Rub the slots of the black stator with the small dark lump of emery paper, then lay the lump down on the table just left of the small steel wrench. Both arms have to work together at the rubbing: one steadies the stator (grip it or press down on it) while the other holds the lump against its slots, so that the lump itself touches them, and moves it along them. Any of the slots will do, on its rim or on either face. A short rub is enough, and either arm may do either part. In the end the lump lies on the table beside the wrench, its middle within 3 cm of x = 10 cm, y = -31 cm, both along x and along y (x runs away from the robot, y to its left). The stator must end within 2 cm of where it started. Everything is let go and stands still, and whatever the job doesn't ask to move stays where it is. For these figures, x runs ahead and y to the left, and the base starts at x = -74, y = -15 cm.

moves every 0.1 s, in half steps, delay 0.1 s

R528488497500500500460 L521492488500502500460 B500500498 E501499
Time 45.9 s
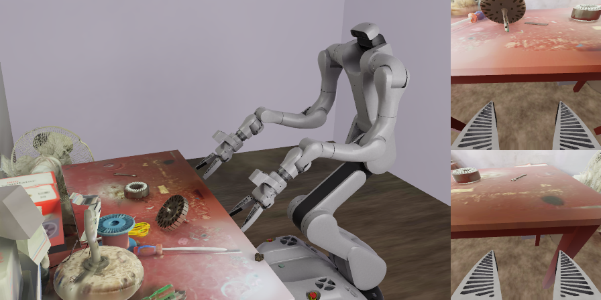C520 R476716765426563476469501595118e617658797 L510721646428564473468503595119e653658688 E500533

R556478491500500500460 L542488476501502498460
R547488492501500498465 L536494478501500498460
R535492484504494501490 L541492477501502498484
R533486469504488506500 L555488472501504498494
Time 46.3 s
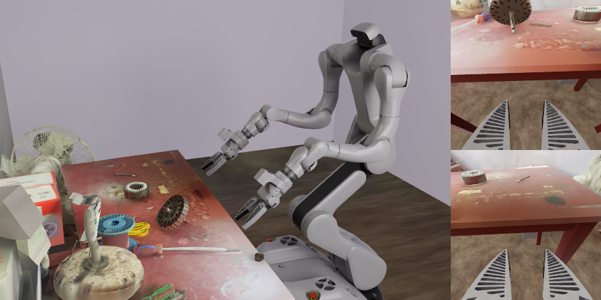C520 R483712762426562475468500595064e622659798 L517718642428564475469503595058e658658685 E500533

R529490476504490506500 L550490470
R522490478506484506500 L550492474
R518486470509476511500 L558486470503504497500
R512488481509482511500 L550490474
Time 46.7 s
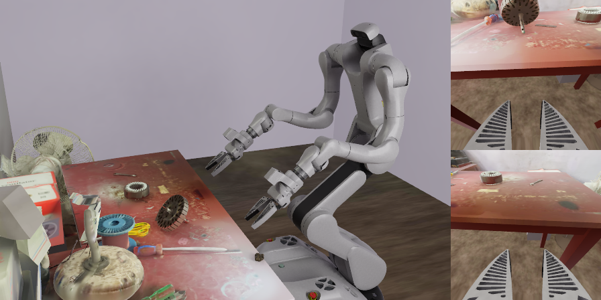C520 R488710755426560468456495590064e625660802 L527715635428565476471502596059e666657682 E500533

R518488470508482509500 L547490473
R525480447509476511500 L553488473501502498500
R521480454507480511500 L550490474
R523480455508480509500 L550490474501504498500
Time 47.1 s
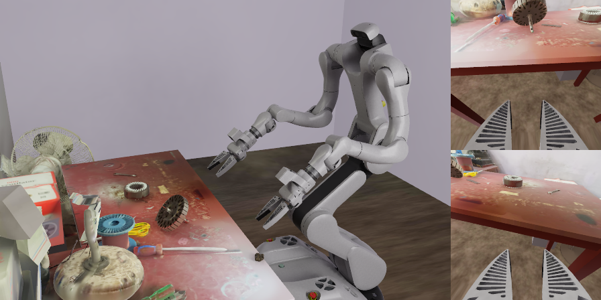C520 R491707748427557461445487583064e626661809 L536712629428565477472503596059e674655678 E500533

R527478443509476511500 L555488472
R520478452509480511500 L551490472499502496500
R518474451507480511500 L549492478
R523470442508476513500 L555486474501504498500
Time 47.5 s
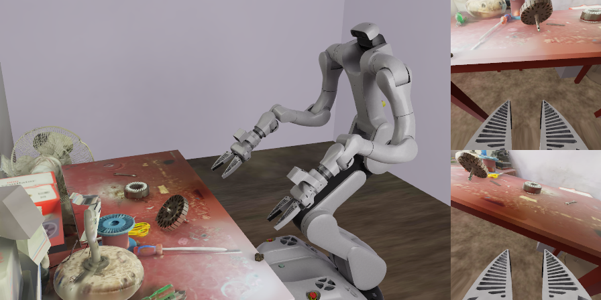C520 R497704737431555453434479572064e624661813 L546709623428566478473503596059e682652675 E500533

R518474449507480511500 L550490476
R518474451507480511500 L548490474501504498500
R523472442508476513500 L551484472
R518474449507478511500 L547486473499504497500
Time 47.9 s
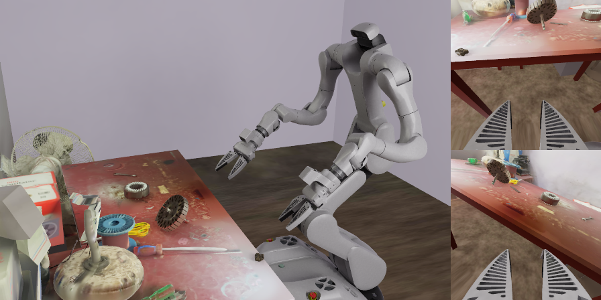C520 R501699726435553445425470559064e621661816 L557706617429567480475502597059e690648672 E500533

R516472451507480511500 L545486477e538470481
R521470442508476513500 L552482470501504498500
R518472449506480513500 L547486473
R516472451506480513500 L546488475
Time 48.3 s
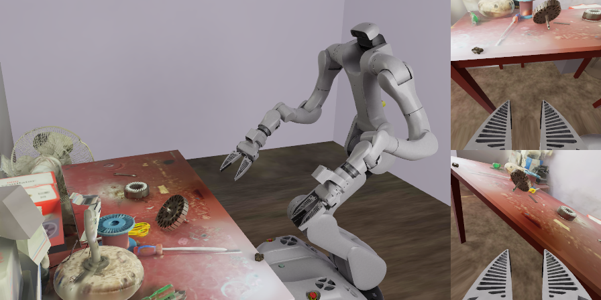C520 R505695715440552439420462546064e615660818 L566703611429568481477502597059e698643669 E500533

R523472440509476511500 L551486472501504498500
R517472449507480511500 L545488477
R513474452507480511500 L548490475
R523476442508476513500 L553488473503504499500
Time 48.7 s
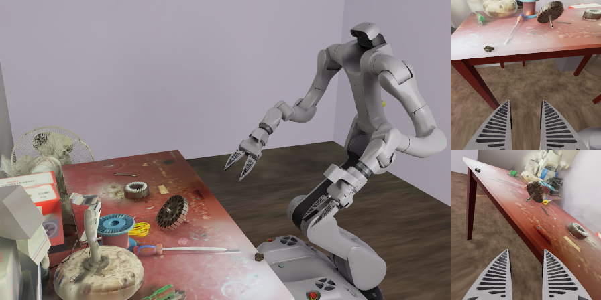C520 R510691704447551432416455531064e608658818 L575700606429568483478502598059e704638667 E500533

R514474450506480513500 L548490475
R514474450507480511500 L548490475501504498500
R521474442509476511500 L551486472
R517472449507480511500 L546490475501502496500
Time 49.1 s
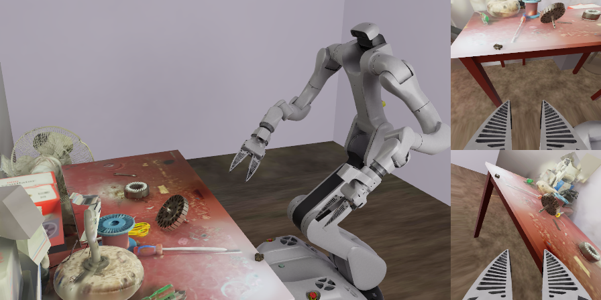C520 R515686692455552427416447514064e600655817 L585696599429569485480502598059e710632667 E500533

R514470450506480513500 L546490475
R522472440508476513500 L552484470501504498500
R517472447507480511500 L546488475
R515470446505480512500 L548490475501504498500
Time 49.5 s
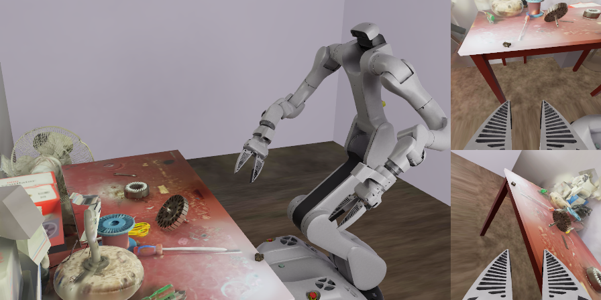C520 R518682681462553424419441499064e592652813 L595694594430570486482502598059e715627666 E500533

R524472438506476513500 L553486473
R520474445507478511500 L547488473
R518468445507480511500 L546488475501504498500
R524470438508476513500 L551484472
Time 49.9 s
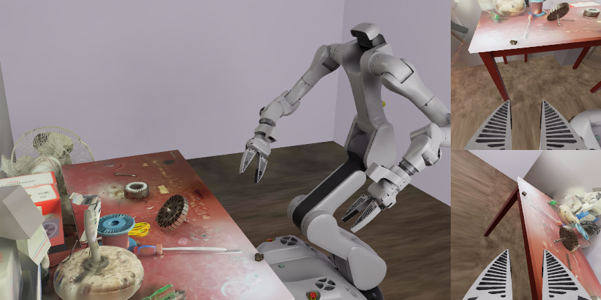C520 R523678670471555422425436484064e585647807 L604691588430570488484501599059e718622665 E500533

R520470443505478512500 L547488473501502498500
R517472449505482510500 L543490476503502499500
R520478452507482511500 L541488476501504498500
R517476455505482510500 L536490478
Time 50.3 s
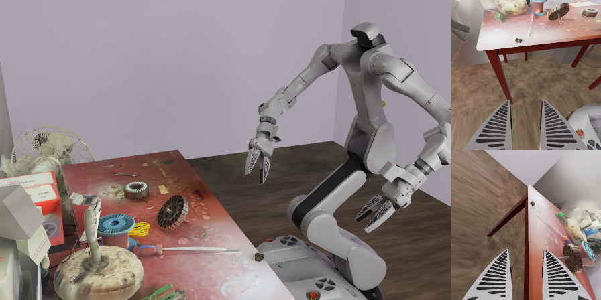C520 R527673658478557421432433470064e580642800 L613688583430571489485501599059e721617664 E500533

R512480464504486508500 L529492482
R507488479503492505500 L518496489e507470490
R508490482501492503500 L516496490e508468488
R510494482503492503500 L520496490501502498500
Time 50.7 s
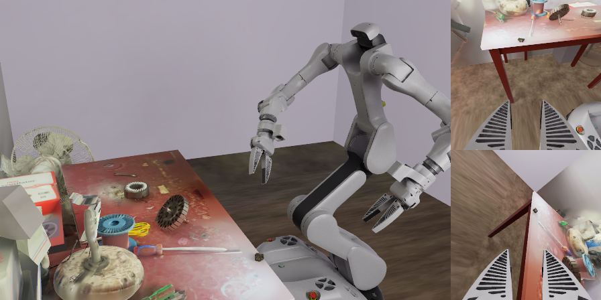C520 R528671653482558421437431464064e577638795 L617687580430571490486501599059e722613663 E500533

R512494483503492503500 L516496490
R509492484501494503500 L511494493
R508494488501496503500 L508494494
R509496490501496503500 L508496496e504478493
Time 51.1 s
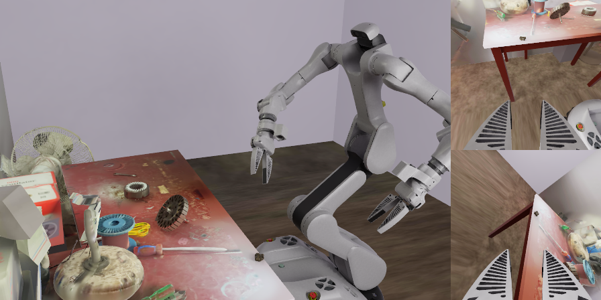C520 R530669650484559421440430461064e576636793 L620686578431571490486500599059e723610662 E500533

R507496490501496503500 L508496496e505474491
R506498489501494503500 L511498493
R506496489501494503500 L509498492
R504498495 L504496495
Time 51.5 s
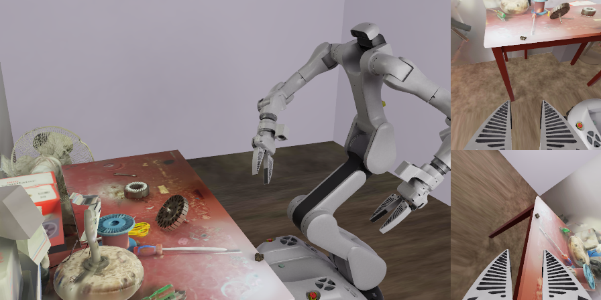C520 R530669648485559421442430459064e575635791 L622686578431571490486500599059e723607661 E500533

R505500497
hold
hold
hold
hold
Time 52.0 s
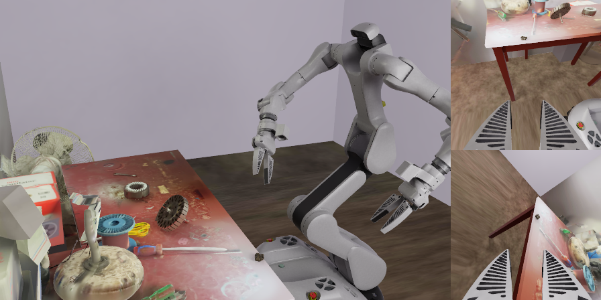C520 R531669648485559421442430458064e575635791 L622685577431571490487500599059e723607661 E500533

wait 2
B505500498
B510500497
B514501496
B519501495
B521501495
B522501495
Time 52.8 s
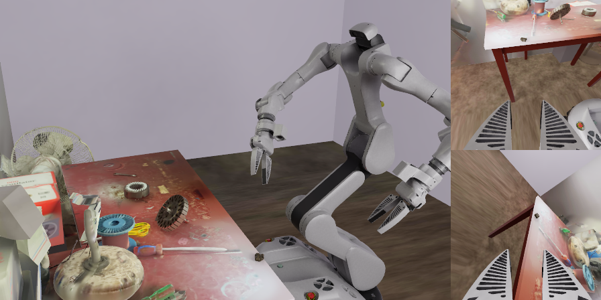C520 R528669647485559421442430459064e572635790 L618685576431571491487500599059e720607660 E500533

B522502495
B522502495
B522502495
B522502495
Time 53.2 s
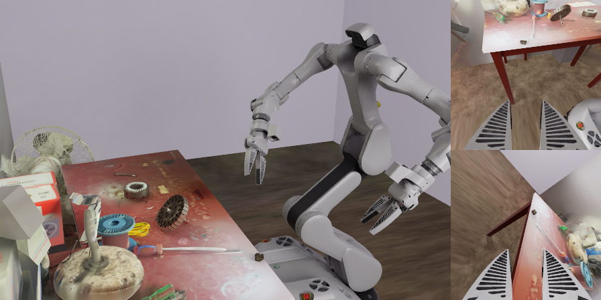C520 R522669646484559421442430459064e568635789 L611685575430571492488500599059e714607657 E500533

B522502495
B522503495
B522503495
B522503495
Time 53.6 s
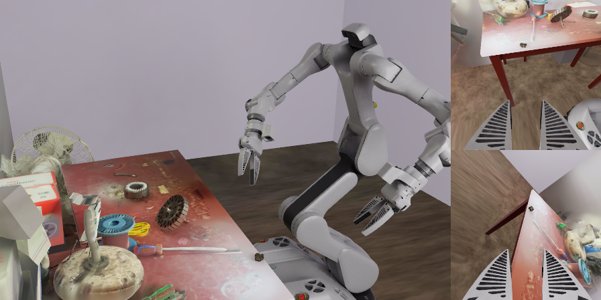C520 R516669646483559421441430460064e564635788 L605685573430571492489500599059e709607654 E500533

B522503494
B522503494
B522502495
B522502495
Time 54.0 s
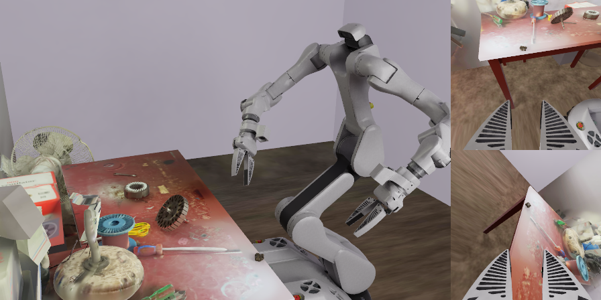C520 R510669645483559421441430460064e559635787 L598685571430571493490500600059e703607651 E500533

B522502495
B522502495
B522503495
B522503495
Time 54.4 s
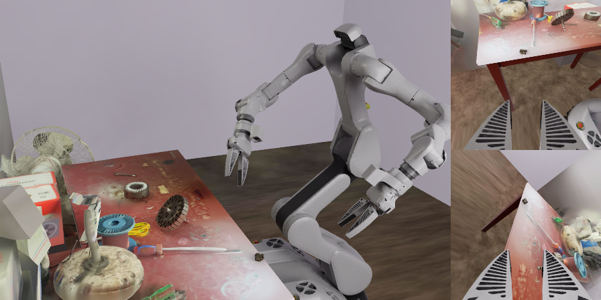C520 R504669644482559421440430461064e555635785 L592685570430571494491500600059e697607649 E500533

B522503495
B522503495
B522502495
B522502495
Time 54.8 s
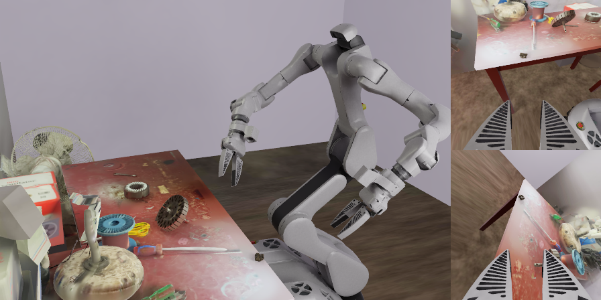C520 R499669643481559422440430462064e551635784 L585685568430571494492500600059e692607646 E500533

B522502495
B522502495
B522502495
B522502494
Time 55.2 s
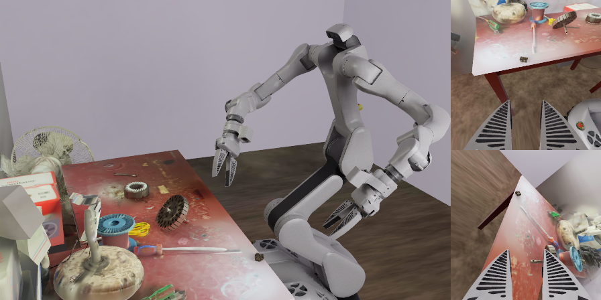C520 R493669643480559422440430462064e546635783 L579685567430571495493500600059e686607643 E500533

B522502494
B522502495
B522502495
B522502495
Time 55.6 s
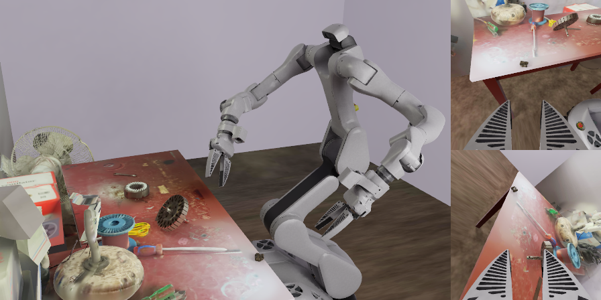C520 R487669642479559422439430463064e542635782 L572685565430571496494500600059e680607641 E500533

B522502495
B522502495
B522502495
B522502495
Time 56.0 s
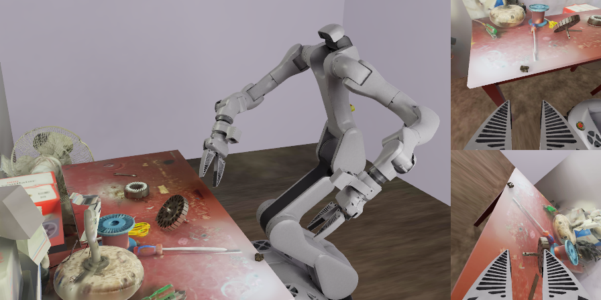C520 R481669642479559422439430463064e538635781 L566685564430571497495500600059e674607638 E500533

B522502495
B522501495
B522501495
B522501495
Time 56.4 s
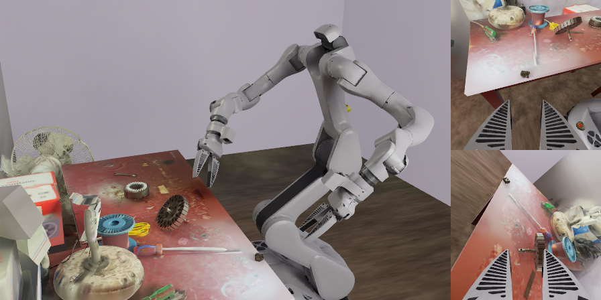C520 R476669641478559422439430464064e533635779 L559685562430571497496500600059e669607636 E500533

B522501495
B522501494
B522501494
B522500495
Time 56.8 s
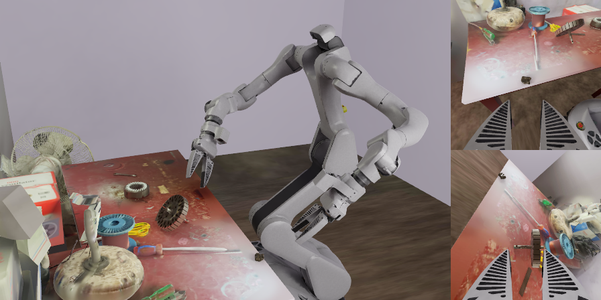C520 R470669640477559423438430465064e529635778 L553685561430571498498500600059e663607633 E500533

B522500495
B522500495
B522500495
B522500495
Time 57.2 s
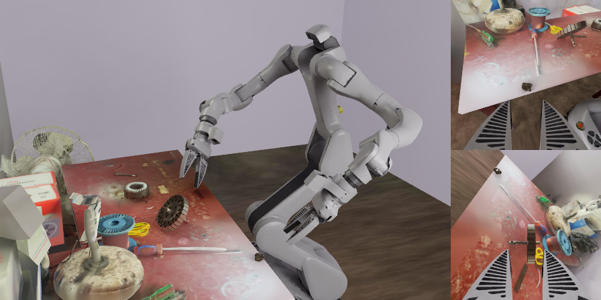C520 R464669640476559423438430465064e525635777 L546685560430571499499500600059e657607631 E500533

B523500495
B523500495
B518500496
B513500498
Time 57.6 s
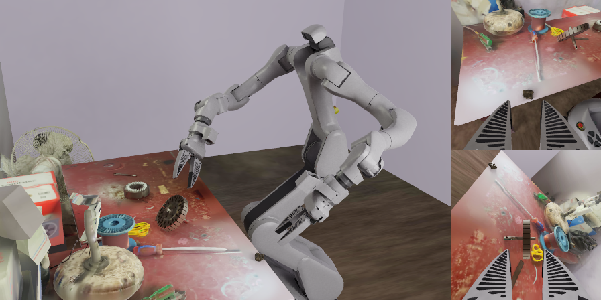C520 R459669640476559423437430466064e521635777 L540685559430571499499500600059e652607629 E500533

B508499499
hold
hold
hold
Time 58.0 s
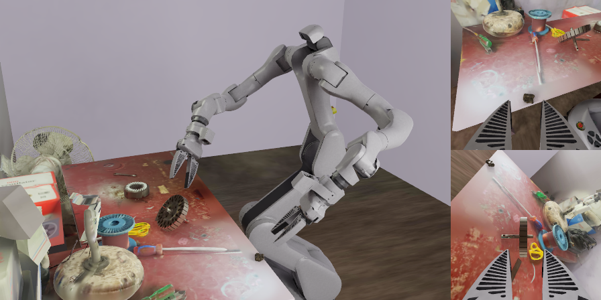C520 R457669640475559423437430466064e519635775 L538685558430571499500500600059e648607627 E500533

hold
R499516482 L485522503499508494500
R499534463502502500500 L470542507498516487500
R496536455 L463544503498518489500
R496526457 L465536500497514493500
R494520464 L472528497497510493500e460484472
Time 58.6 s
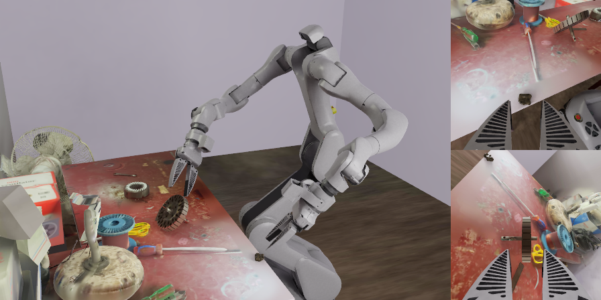C520 R456676632475560424437430466064e521634769 L532695560435576507510500599059e641605622 E500533

R495516471 L478522498499508496500e466480475
R497508481 L486512497
R499506486 L492514497
R497508485 L490516500
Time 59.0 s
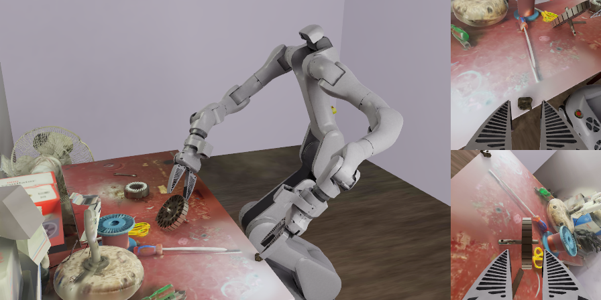C520 R455679628475560424437430466064e522633764 L529698561438578509514500599059e636603618 E500533

R497508485 L488512500
R498504487 L488508498
R498504489 L490508498
R498504489 L490506498
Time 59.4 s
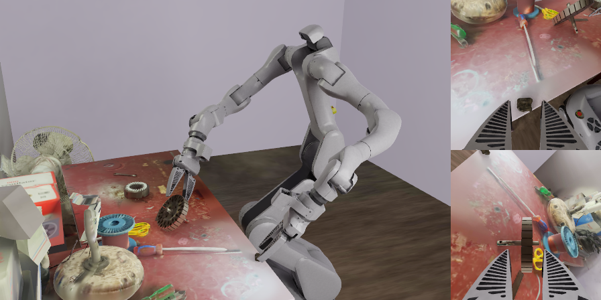C520 R455681626475560424437430466064e523632761 L527701561438578509514500599059e634604618 E500533

R498504489 L492506499e493492495
R500502490 L492508499e493492495
R499502492 L498510500
R501500494 L498504500
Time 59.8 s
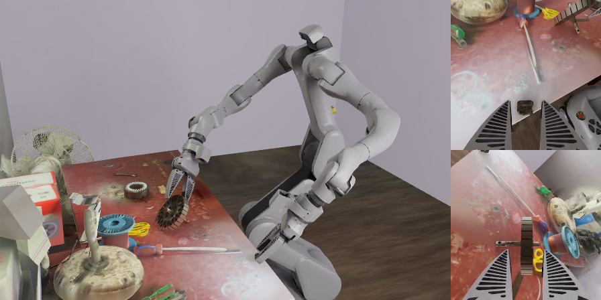C520 R454682625475560424437430465064e524631759 L526702561437577509514500599059e633603617 E500533

R501498496
hold
hold
hold
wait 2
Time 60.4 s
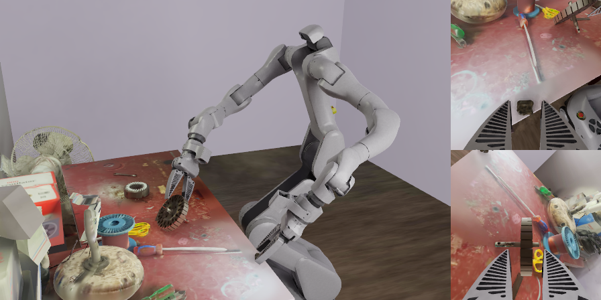C520 R454682625475560424437430466064e524631759 L526702561437577508514500599059e633603617 E500533

hold
R502500500500500500460 L500502500500500498460
R502500500500500500460 L500502500500500498460
R500500500500500500460 L502500498500500500460
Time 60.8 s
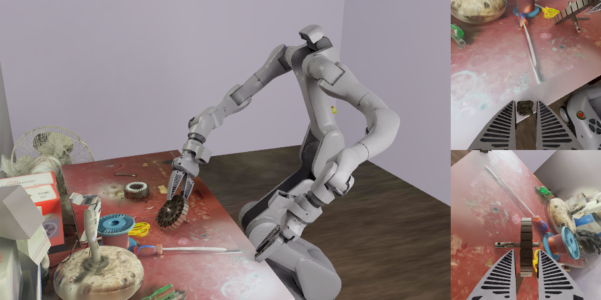C520 R454682624475560424437430466025e524631759 L525702561438578509514500599023e633603617 E500533

R500500500500500500476 L502500498500500500478
R500500500500502500477 L502500500500500500478
R500500500500502500477 L502500500500500500478
hold
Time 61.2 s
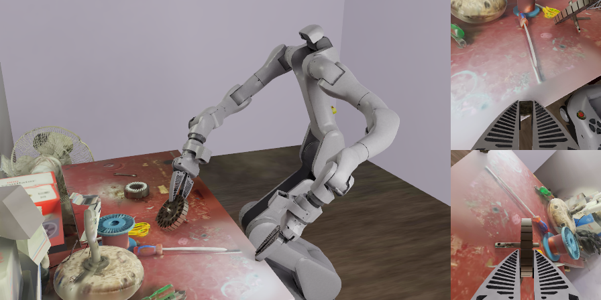C520 R454682624474560424437430466025e524631759 L526702560438578508514500599023e633603617 E500533

hold
hold
hold
L490474510501498504490
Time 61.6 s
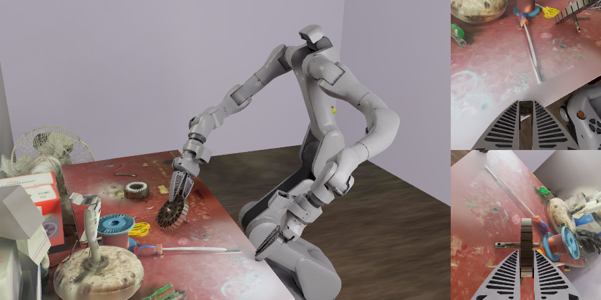C520 R454682624474560424437430466025e524631759 L526702560438578508514500599023e633603617 E500533

L478448518503498507490
L487464518
L487466518503500505490
L478450522505500507490
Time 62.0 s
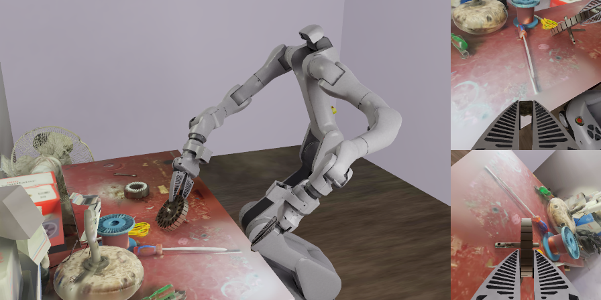C520 R454682624474560424437430466025e524631759 L521693563434575509513500599023e636602618 E500533

L475446526505500507490
L468452533503498507490
L461458538503498507490
L461462536505500507490
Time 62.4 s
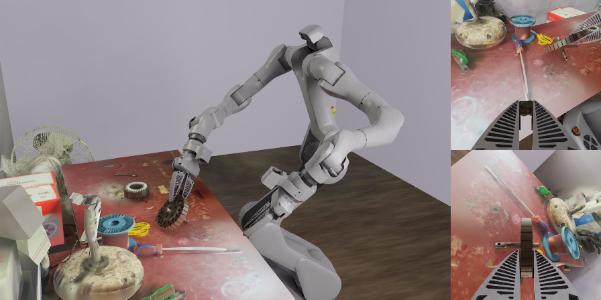C520 R454682624474560424437430466024e524631759 L514682569430571510513498599023e637602618 E500533

L453472536503500505490
L446480541501498504490
L445484545
L445490543502500502490
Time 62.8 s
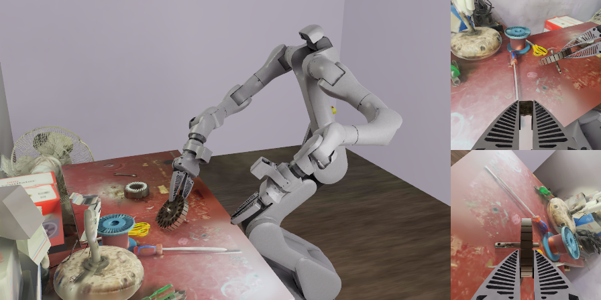C520 R454682624474560424437430466024e524631759 L504678577428568511512497599023e635604618 E500533

L441496544501500504490
L443496542
L443494542502500502490
L441494544502500502490
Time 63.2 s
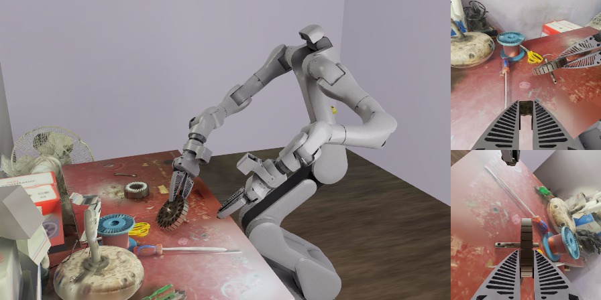C520 R454682624474560424437430466024e524631759 L493678586426567511512496599023e631607617 E500533

L441494542501500504490
L443494542
L448492537
L453490532499500504490e472524499
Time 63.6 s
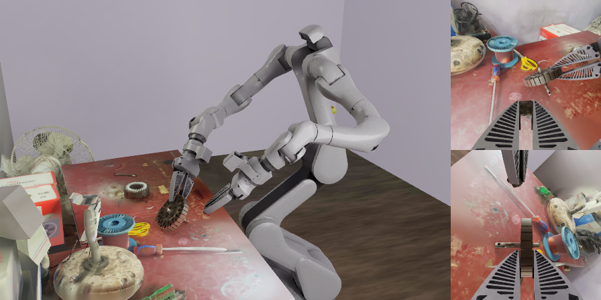C520 R454682624474560424437430466024e524631759 L482678595425566512512495599023e625611616 E500533

L463492526e478524500
L479496512
L484498509
L483502513
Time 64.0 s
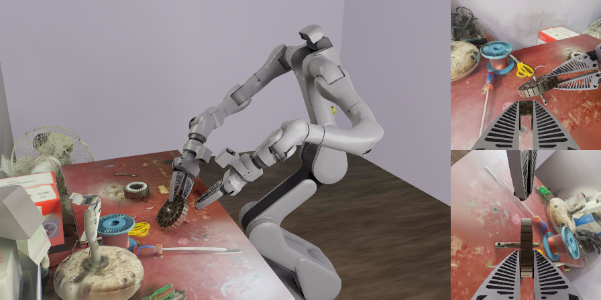C520 R454682624474560424437430466024e524631759 L477677598424564511512496599023e622614616 E500533

L483498515502500500490
L486496512
Re493496505 L488500508
Re491496504 L491500506
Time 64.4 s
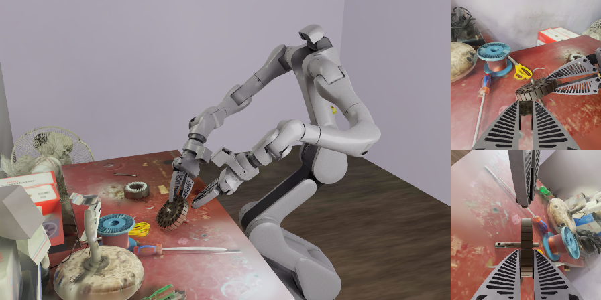C520 R454682624474560424437430466024e524631759 L474677601424564512512495599023e619615615 E500533

L493500507
L493500507
L492500509500500502490
L495500507
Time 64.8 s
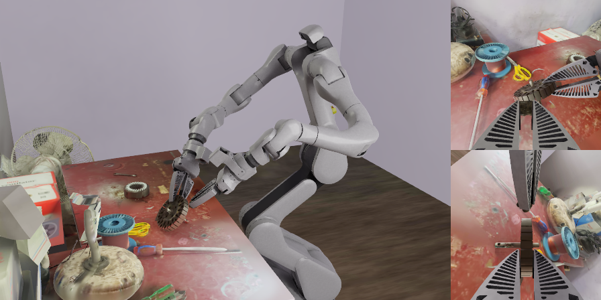C520 R454682624474560424437430466024e523631759 L472677602424564512512495599023e618615615 E500533

L497500504
hold
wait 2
L492502501
L486508501
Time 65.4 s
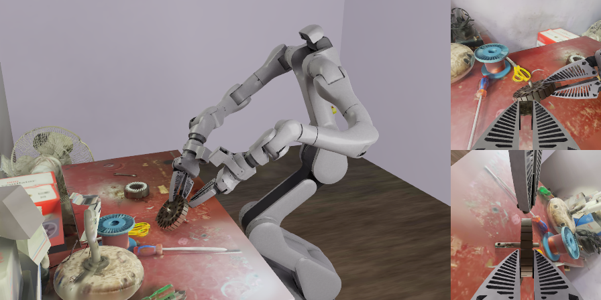C520 R454682624474560424437430466024e523631759 L471678603424563512512495599023e618616615 E500533

L482508499
L484506497
L491502506
L499496516
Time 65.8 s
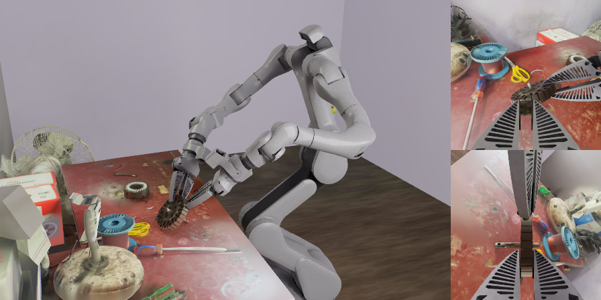C520 R454682625474560424437430466024e523631759 L469679603423563512512495599023e616617615 E500533

L503496529
L505496542
L504500545
L504504535
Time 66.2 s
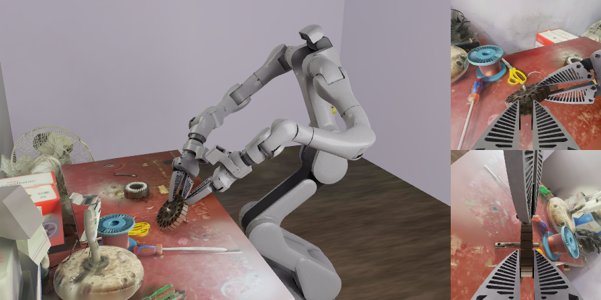C520 R454682625474560424437430466024e523631759 L468678609423563511512496599023e616618616 E500533

L504506509
L506504491
L505504474
L503506464
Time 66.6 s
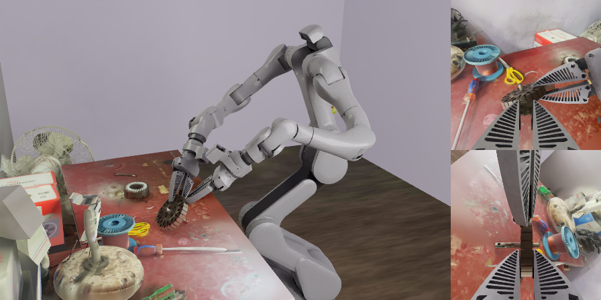C520 R454682625474560424437430466024e523631759 L469678609423563512512495599023e616618616 E500533

L495508462
L492512466
L499506486
L508496501
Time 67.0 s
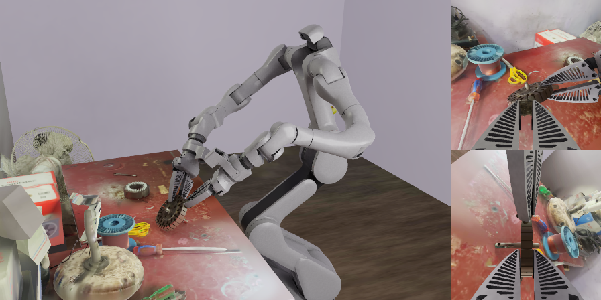C520 R454681625474560424437430467025e523631759 L468679605423563513513494599023e616617615 E500533

L511494518
L508502534
L501506537
L498508534
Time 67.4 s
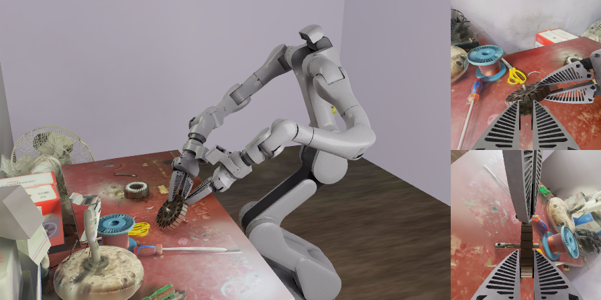C520 R454681625474560424437430467025e523631759 L468678609423563511511496599023e616618616 E500533

L498506510
L503504496
L505502495
L504502489
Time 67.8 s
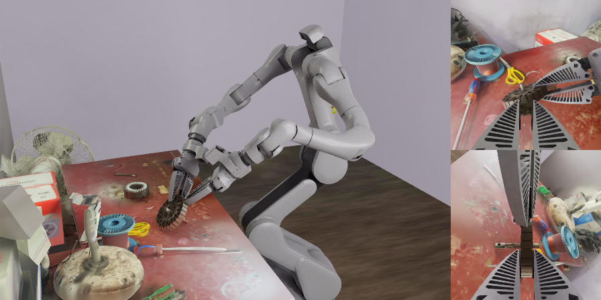C520 R454681625474560424437430466025e523631759 L468678609423563512512495599023e616619616 E500533

L503504482
L502504476e499484492
L502504476
L504504478
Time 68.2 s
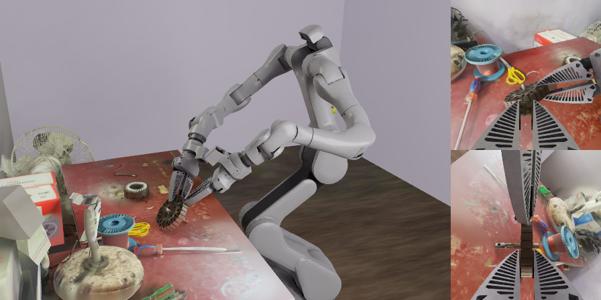C520 R454681625474560424437430466024e523631759 L468678607423563513512495599023e616617616 E500533

L505502483
L503504482
L501504484
L498506489
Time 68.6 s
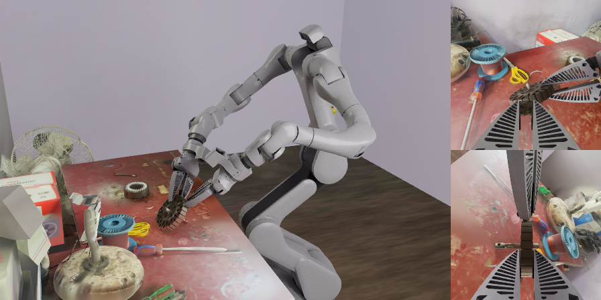C520 R454681625474560424437430466024e523631759 L468679604423563512512495599023e616616615 E500533

L499504494
L501502494
L501500496
L501500496
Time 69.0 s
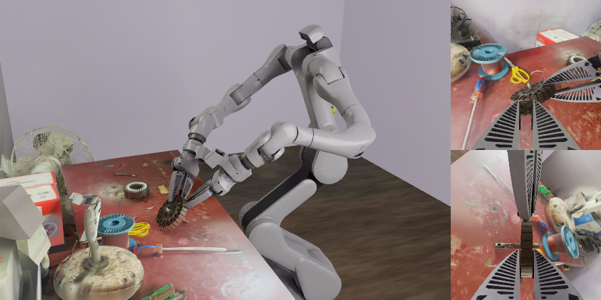C520 R454681625474560424437430466024e523631759 L468679604423563512512495599023e616615615 E500533

L500500500
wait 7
R500500500500498500540 L506472501
R500500500500498500540 L512442502
R498500502500500500536 L508450503
R501480529500502500511 L492456531502504502490
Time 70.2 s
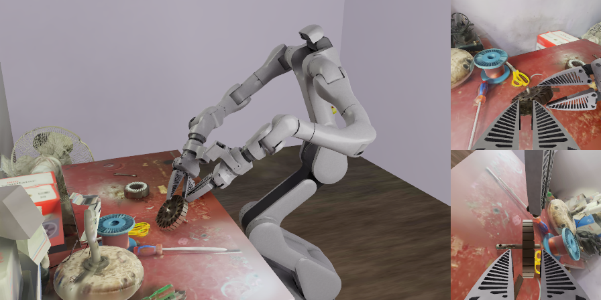C520 R455682624475560424437430465062e522631762 L469672604423563512512496599023e615614614 E500533

R510458555 L478440555501506504490
R505460570 L464456563499508506490
R501470573 L460484562499510506490
R501472573 L458496561501510506490e479494494
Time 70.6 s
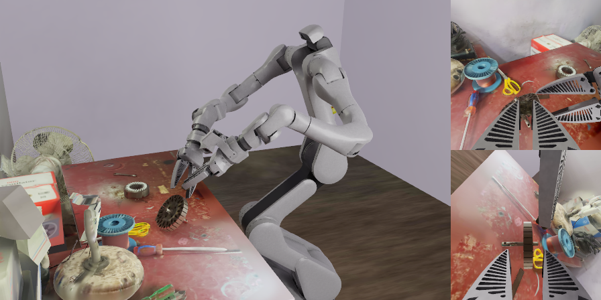C520 R459673635476560423437430465065e520634772 L464666616423562516517496598023e612615614 E500533

R498480569498510500500 L455494559501508508490e477494494
R496488564494514497500 L455498555501508508490
R499494561493514495500 L457496557501508508490
R494498554491518494500 L455494557501508508490
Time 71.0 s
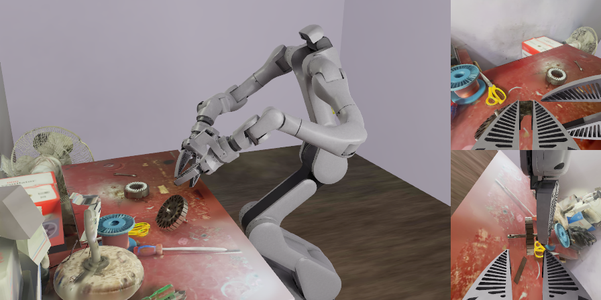C520 R461669647473558423434431471065e521639783 L456668628422559521523497597023e606616613 E500533

R495502550489524492500 L453494558501508508490
R497506548489524492500 L454494553501506508490
R498508557489522492500 L454494553501506508490
R498508565487524492500 L453494556501508508490
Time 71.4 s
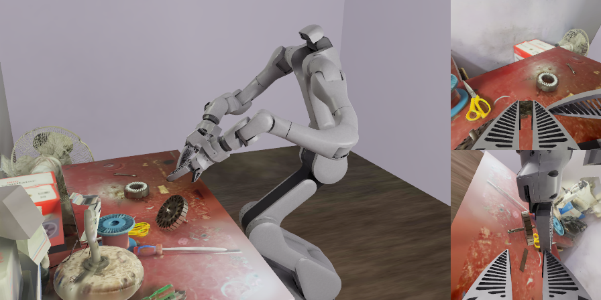C520 R462669657465553423427433487065e529645792 L448670641421556525529497596023e599618614 E500533

R500510567487524492500 L453494555501508506490
R504514568490522490500 L452494552501506506490
R501514571490522490500 L450494552501506508490
R503514570490522490500 L452494552501506508490
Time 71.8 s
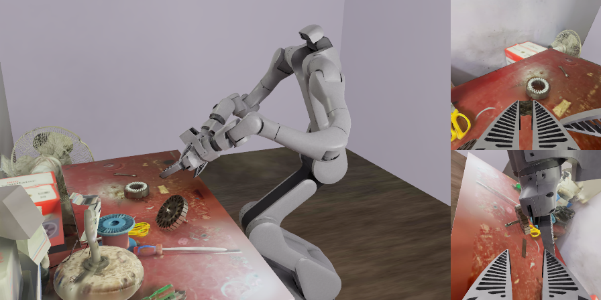C520 R463669670457548424423437504065e539651800 L439672654421554530535498594023e591621615 E500533

R506516568490522490500 L454496553501506508490
R506516568488524490500 L451498554501506508490
R506516568488522490500 L453498555501508508490
R510518569490522488500 L453500555500504502490
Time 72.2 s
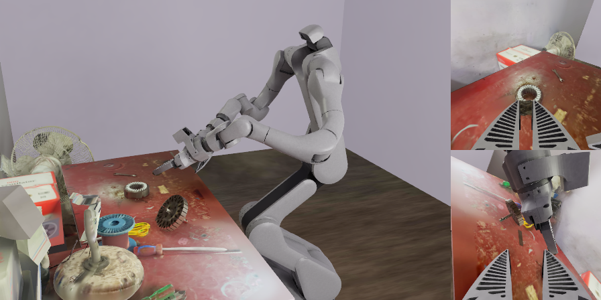C520 R465670683449544426421443521065e552656806 L431674666421551534540501592023e581625618 E500533

R507516570490522490500 L453504555499500496490
R508516569490522490500 L453504555497500493490
R510518565490522488500 L453506555497500493490
R510514567488522488500 L455510555498500491490
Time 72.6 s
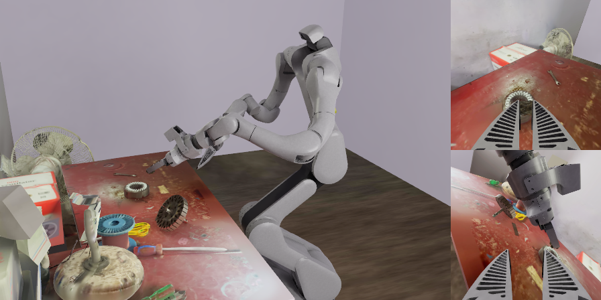C520 R466672694442542430421449535065e565658811 L424677676424555534541500591023e570627623 E500533

R510514567490522490500 L457512555498500491490
R513514563490520490500 L456510553496500491490
R510512565488520490500 L455512555496500491490
R510512565488522490500 L455510557498498491490
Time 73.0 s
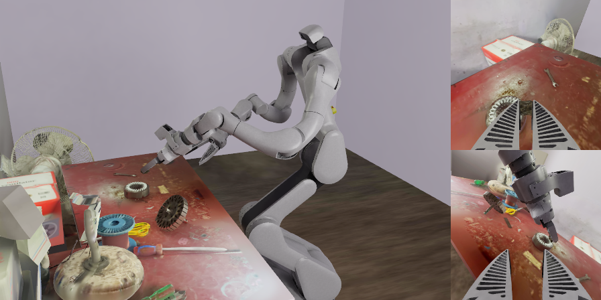C520 R468673709434540437425459552065e582658813 L415682688429563532541501591023e554627632 E500533

R513512563488522490500 L457512559498498489490
R510510565488522490500 L458516561496500489490
R511512563488522490500 L457514559496500491490
R510512565488522490500 L459520556496500489490
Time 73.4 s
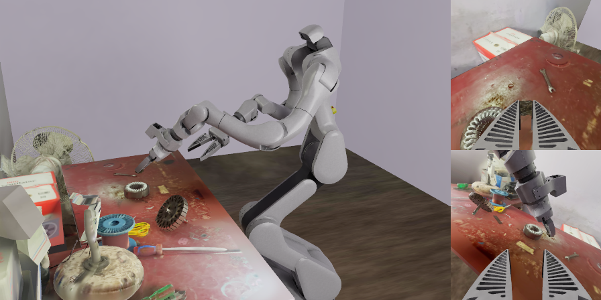C520 R471675721428539443432470566065e596656813 L408687700434569529540501591023e540623643 E500533

R509510563490520490500 L464526552496500489490
R508510554492518490500 L469522547498500489490
R505506542493514493500 L475512538501500494490e459458537
R504506535495512495500 L482512523501500496490
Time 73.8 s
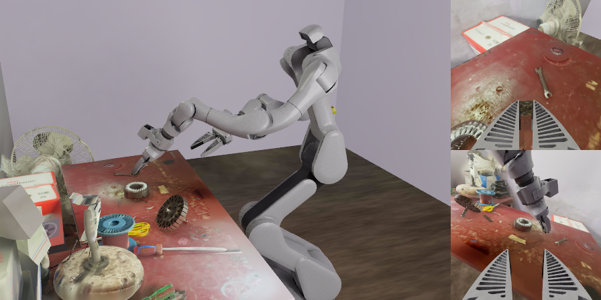C520 R473676731424540449438479576065e607653811 L403694709440575527541500591023e530616653 E500533

R502504533494512497500 L486516508498500498490
R502506531494510497500 L492520511500500498490
R501506527497508495500 L494518509500500498490
R502504523499506496500 L495514507
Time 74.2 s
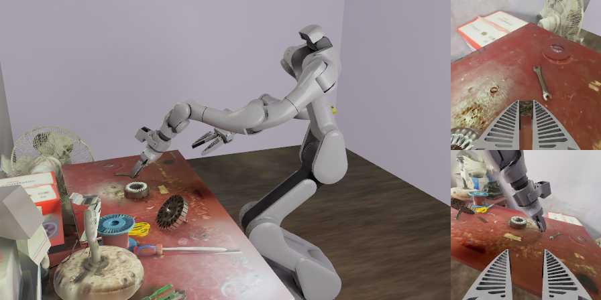C520 R474676735422539452442483580065e612651809 L401698709441577526540501591023e526612657 E500533

R500506520498506498500 L495508507500500498490
R501508514 L497506506
R500506510 L497504506
R498506510 L497506504
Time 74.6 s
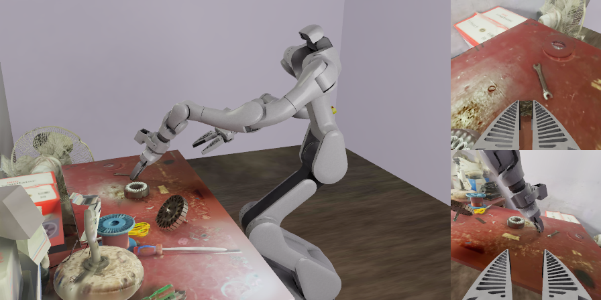C520 R474676737421539452443484581065e614650809 L401700710442577525540500592023e525611659 E500533

R497506508 L497508504
R497504508 L499510504
R499504506 L499508504
R499504506 L499504504
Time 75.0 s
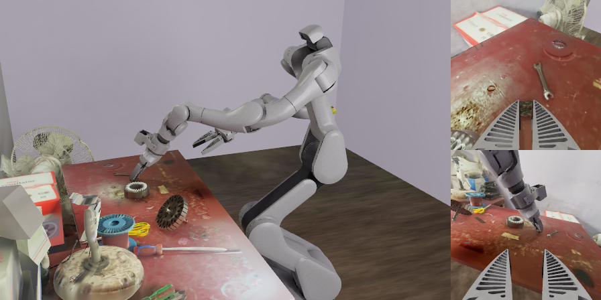C520 R474676737421539453444484581065e614650809 L401701710442577525540501592023e525611659 E500533

R499504506 L501504504
R499504506 L499502504
R499504506
R499502504
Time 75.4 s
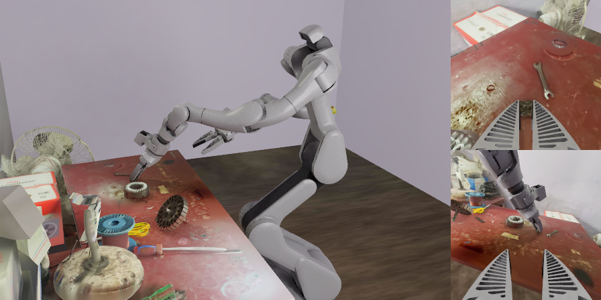C520 R474677738421540453444484581065e614650809 L401702710442577525540500592023e525611659 E500533

hold
hold
hold
hold
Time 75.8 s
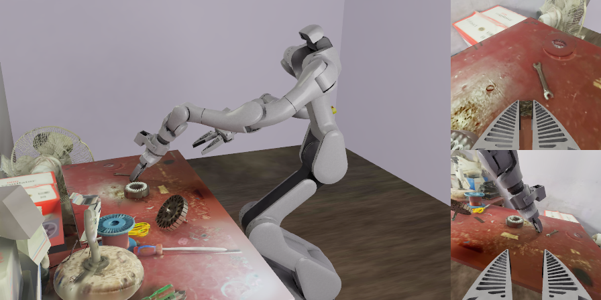C520 R474677738421540453444484581065e614650809 L401702710442577526540500591023e525612659 E500533

hold
L502500500500500500528
L502500500500500500528
L500500500500500500524
L500500498500500500505
hold
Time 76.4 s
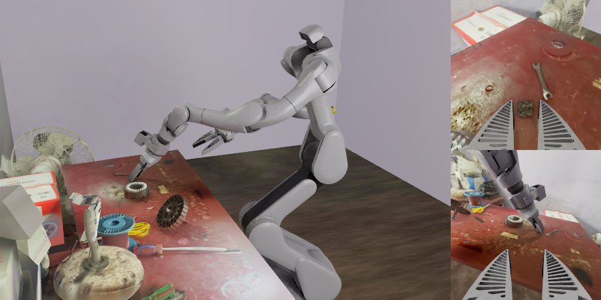C520 R474677738421540453444484581065e614650809 L401702710442577526541500591049e526613658 E500533

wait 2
L520460489503500505500
L538418481506500511500
L554412471504500513500
L560418474504500513500
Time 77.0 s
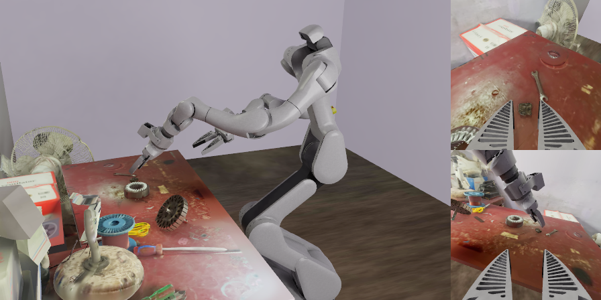C520 R474677738421540453444484581065e614650809 L404689709437572528541500591049e531617651 E500533

L539460485
L520500493
L509508498
L506504499
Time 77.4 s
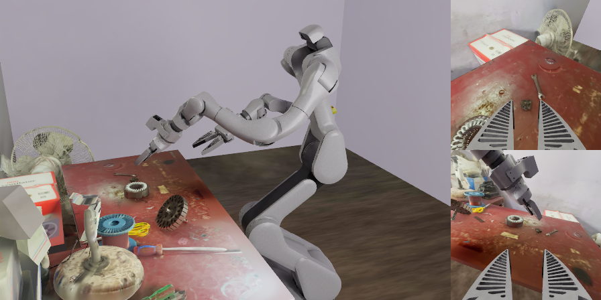C520 R474677738421540453444484581065e614650809 L410681706434569529540500591049e538623645 E500533

L506504501
L504504501
L504502501e497492495
L504502501
L499498494
hold
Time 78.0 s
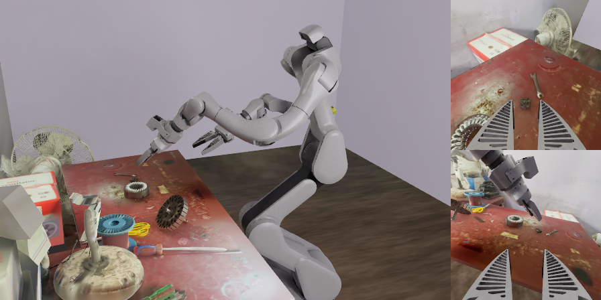C520 R474677738421540453444484581065e614650809 L410682706434569529541500591049e538622644 E500533

hold
hold
hold
hold
hold
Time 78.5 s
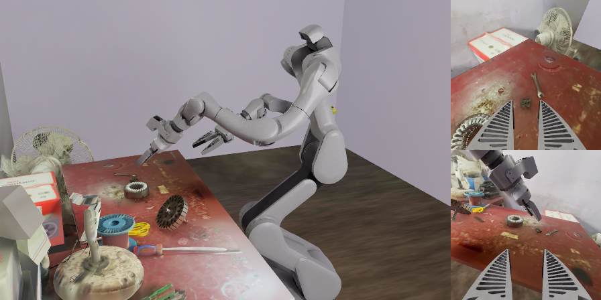C520 R474677738421540453444484581065e614650809 L410682706434569529541500591049e538622644 E500533

hold
hold
hold
hold
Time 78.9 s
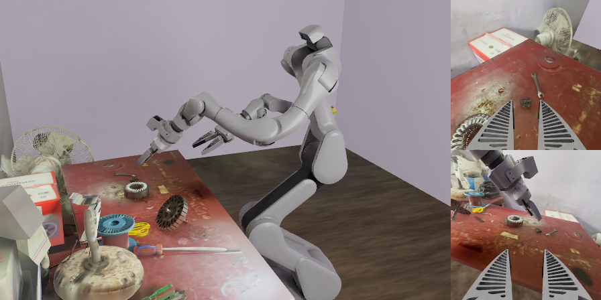C520 R474677738421540453444484581065e614650809 L410682706434569529540500591049e538622644 E500533

hold
hold
hold
hold
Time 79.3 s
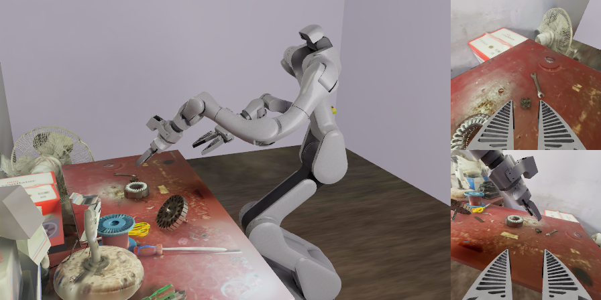C520 R474677738421540453444484581065e614650809 L410682706434569529540500591049e538622644 E500533

done
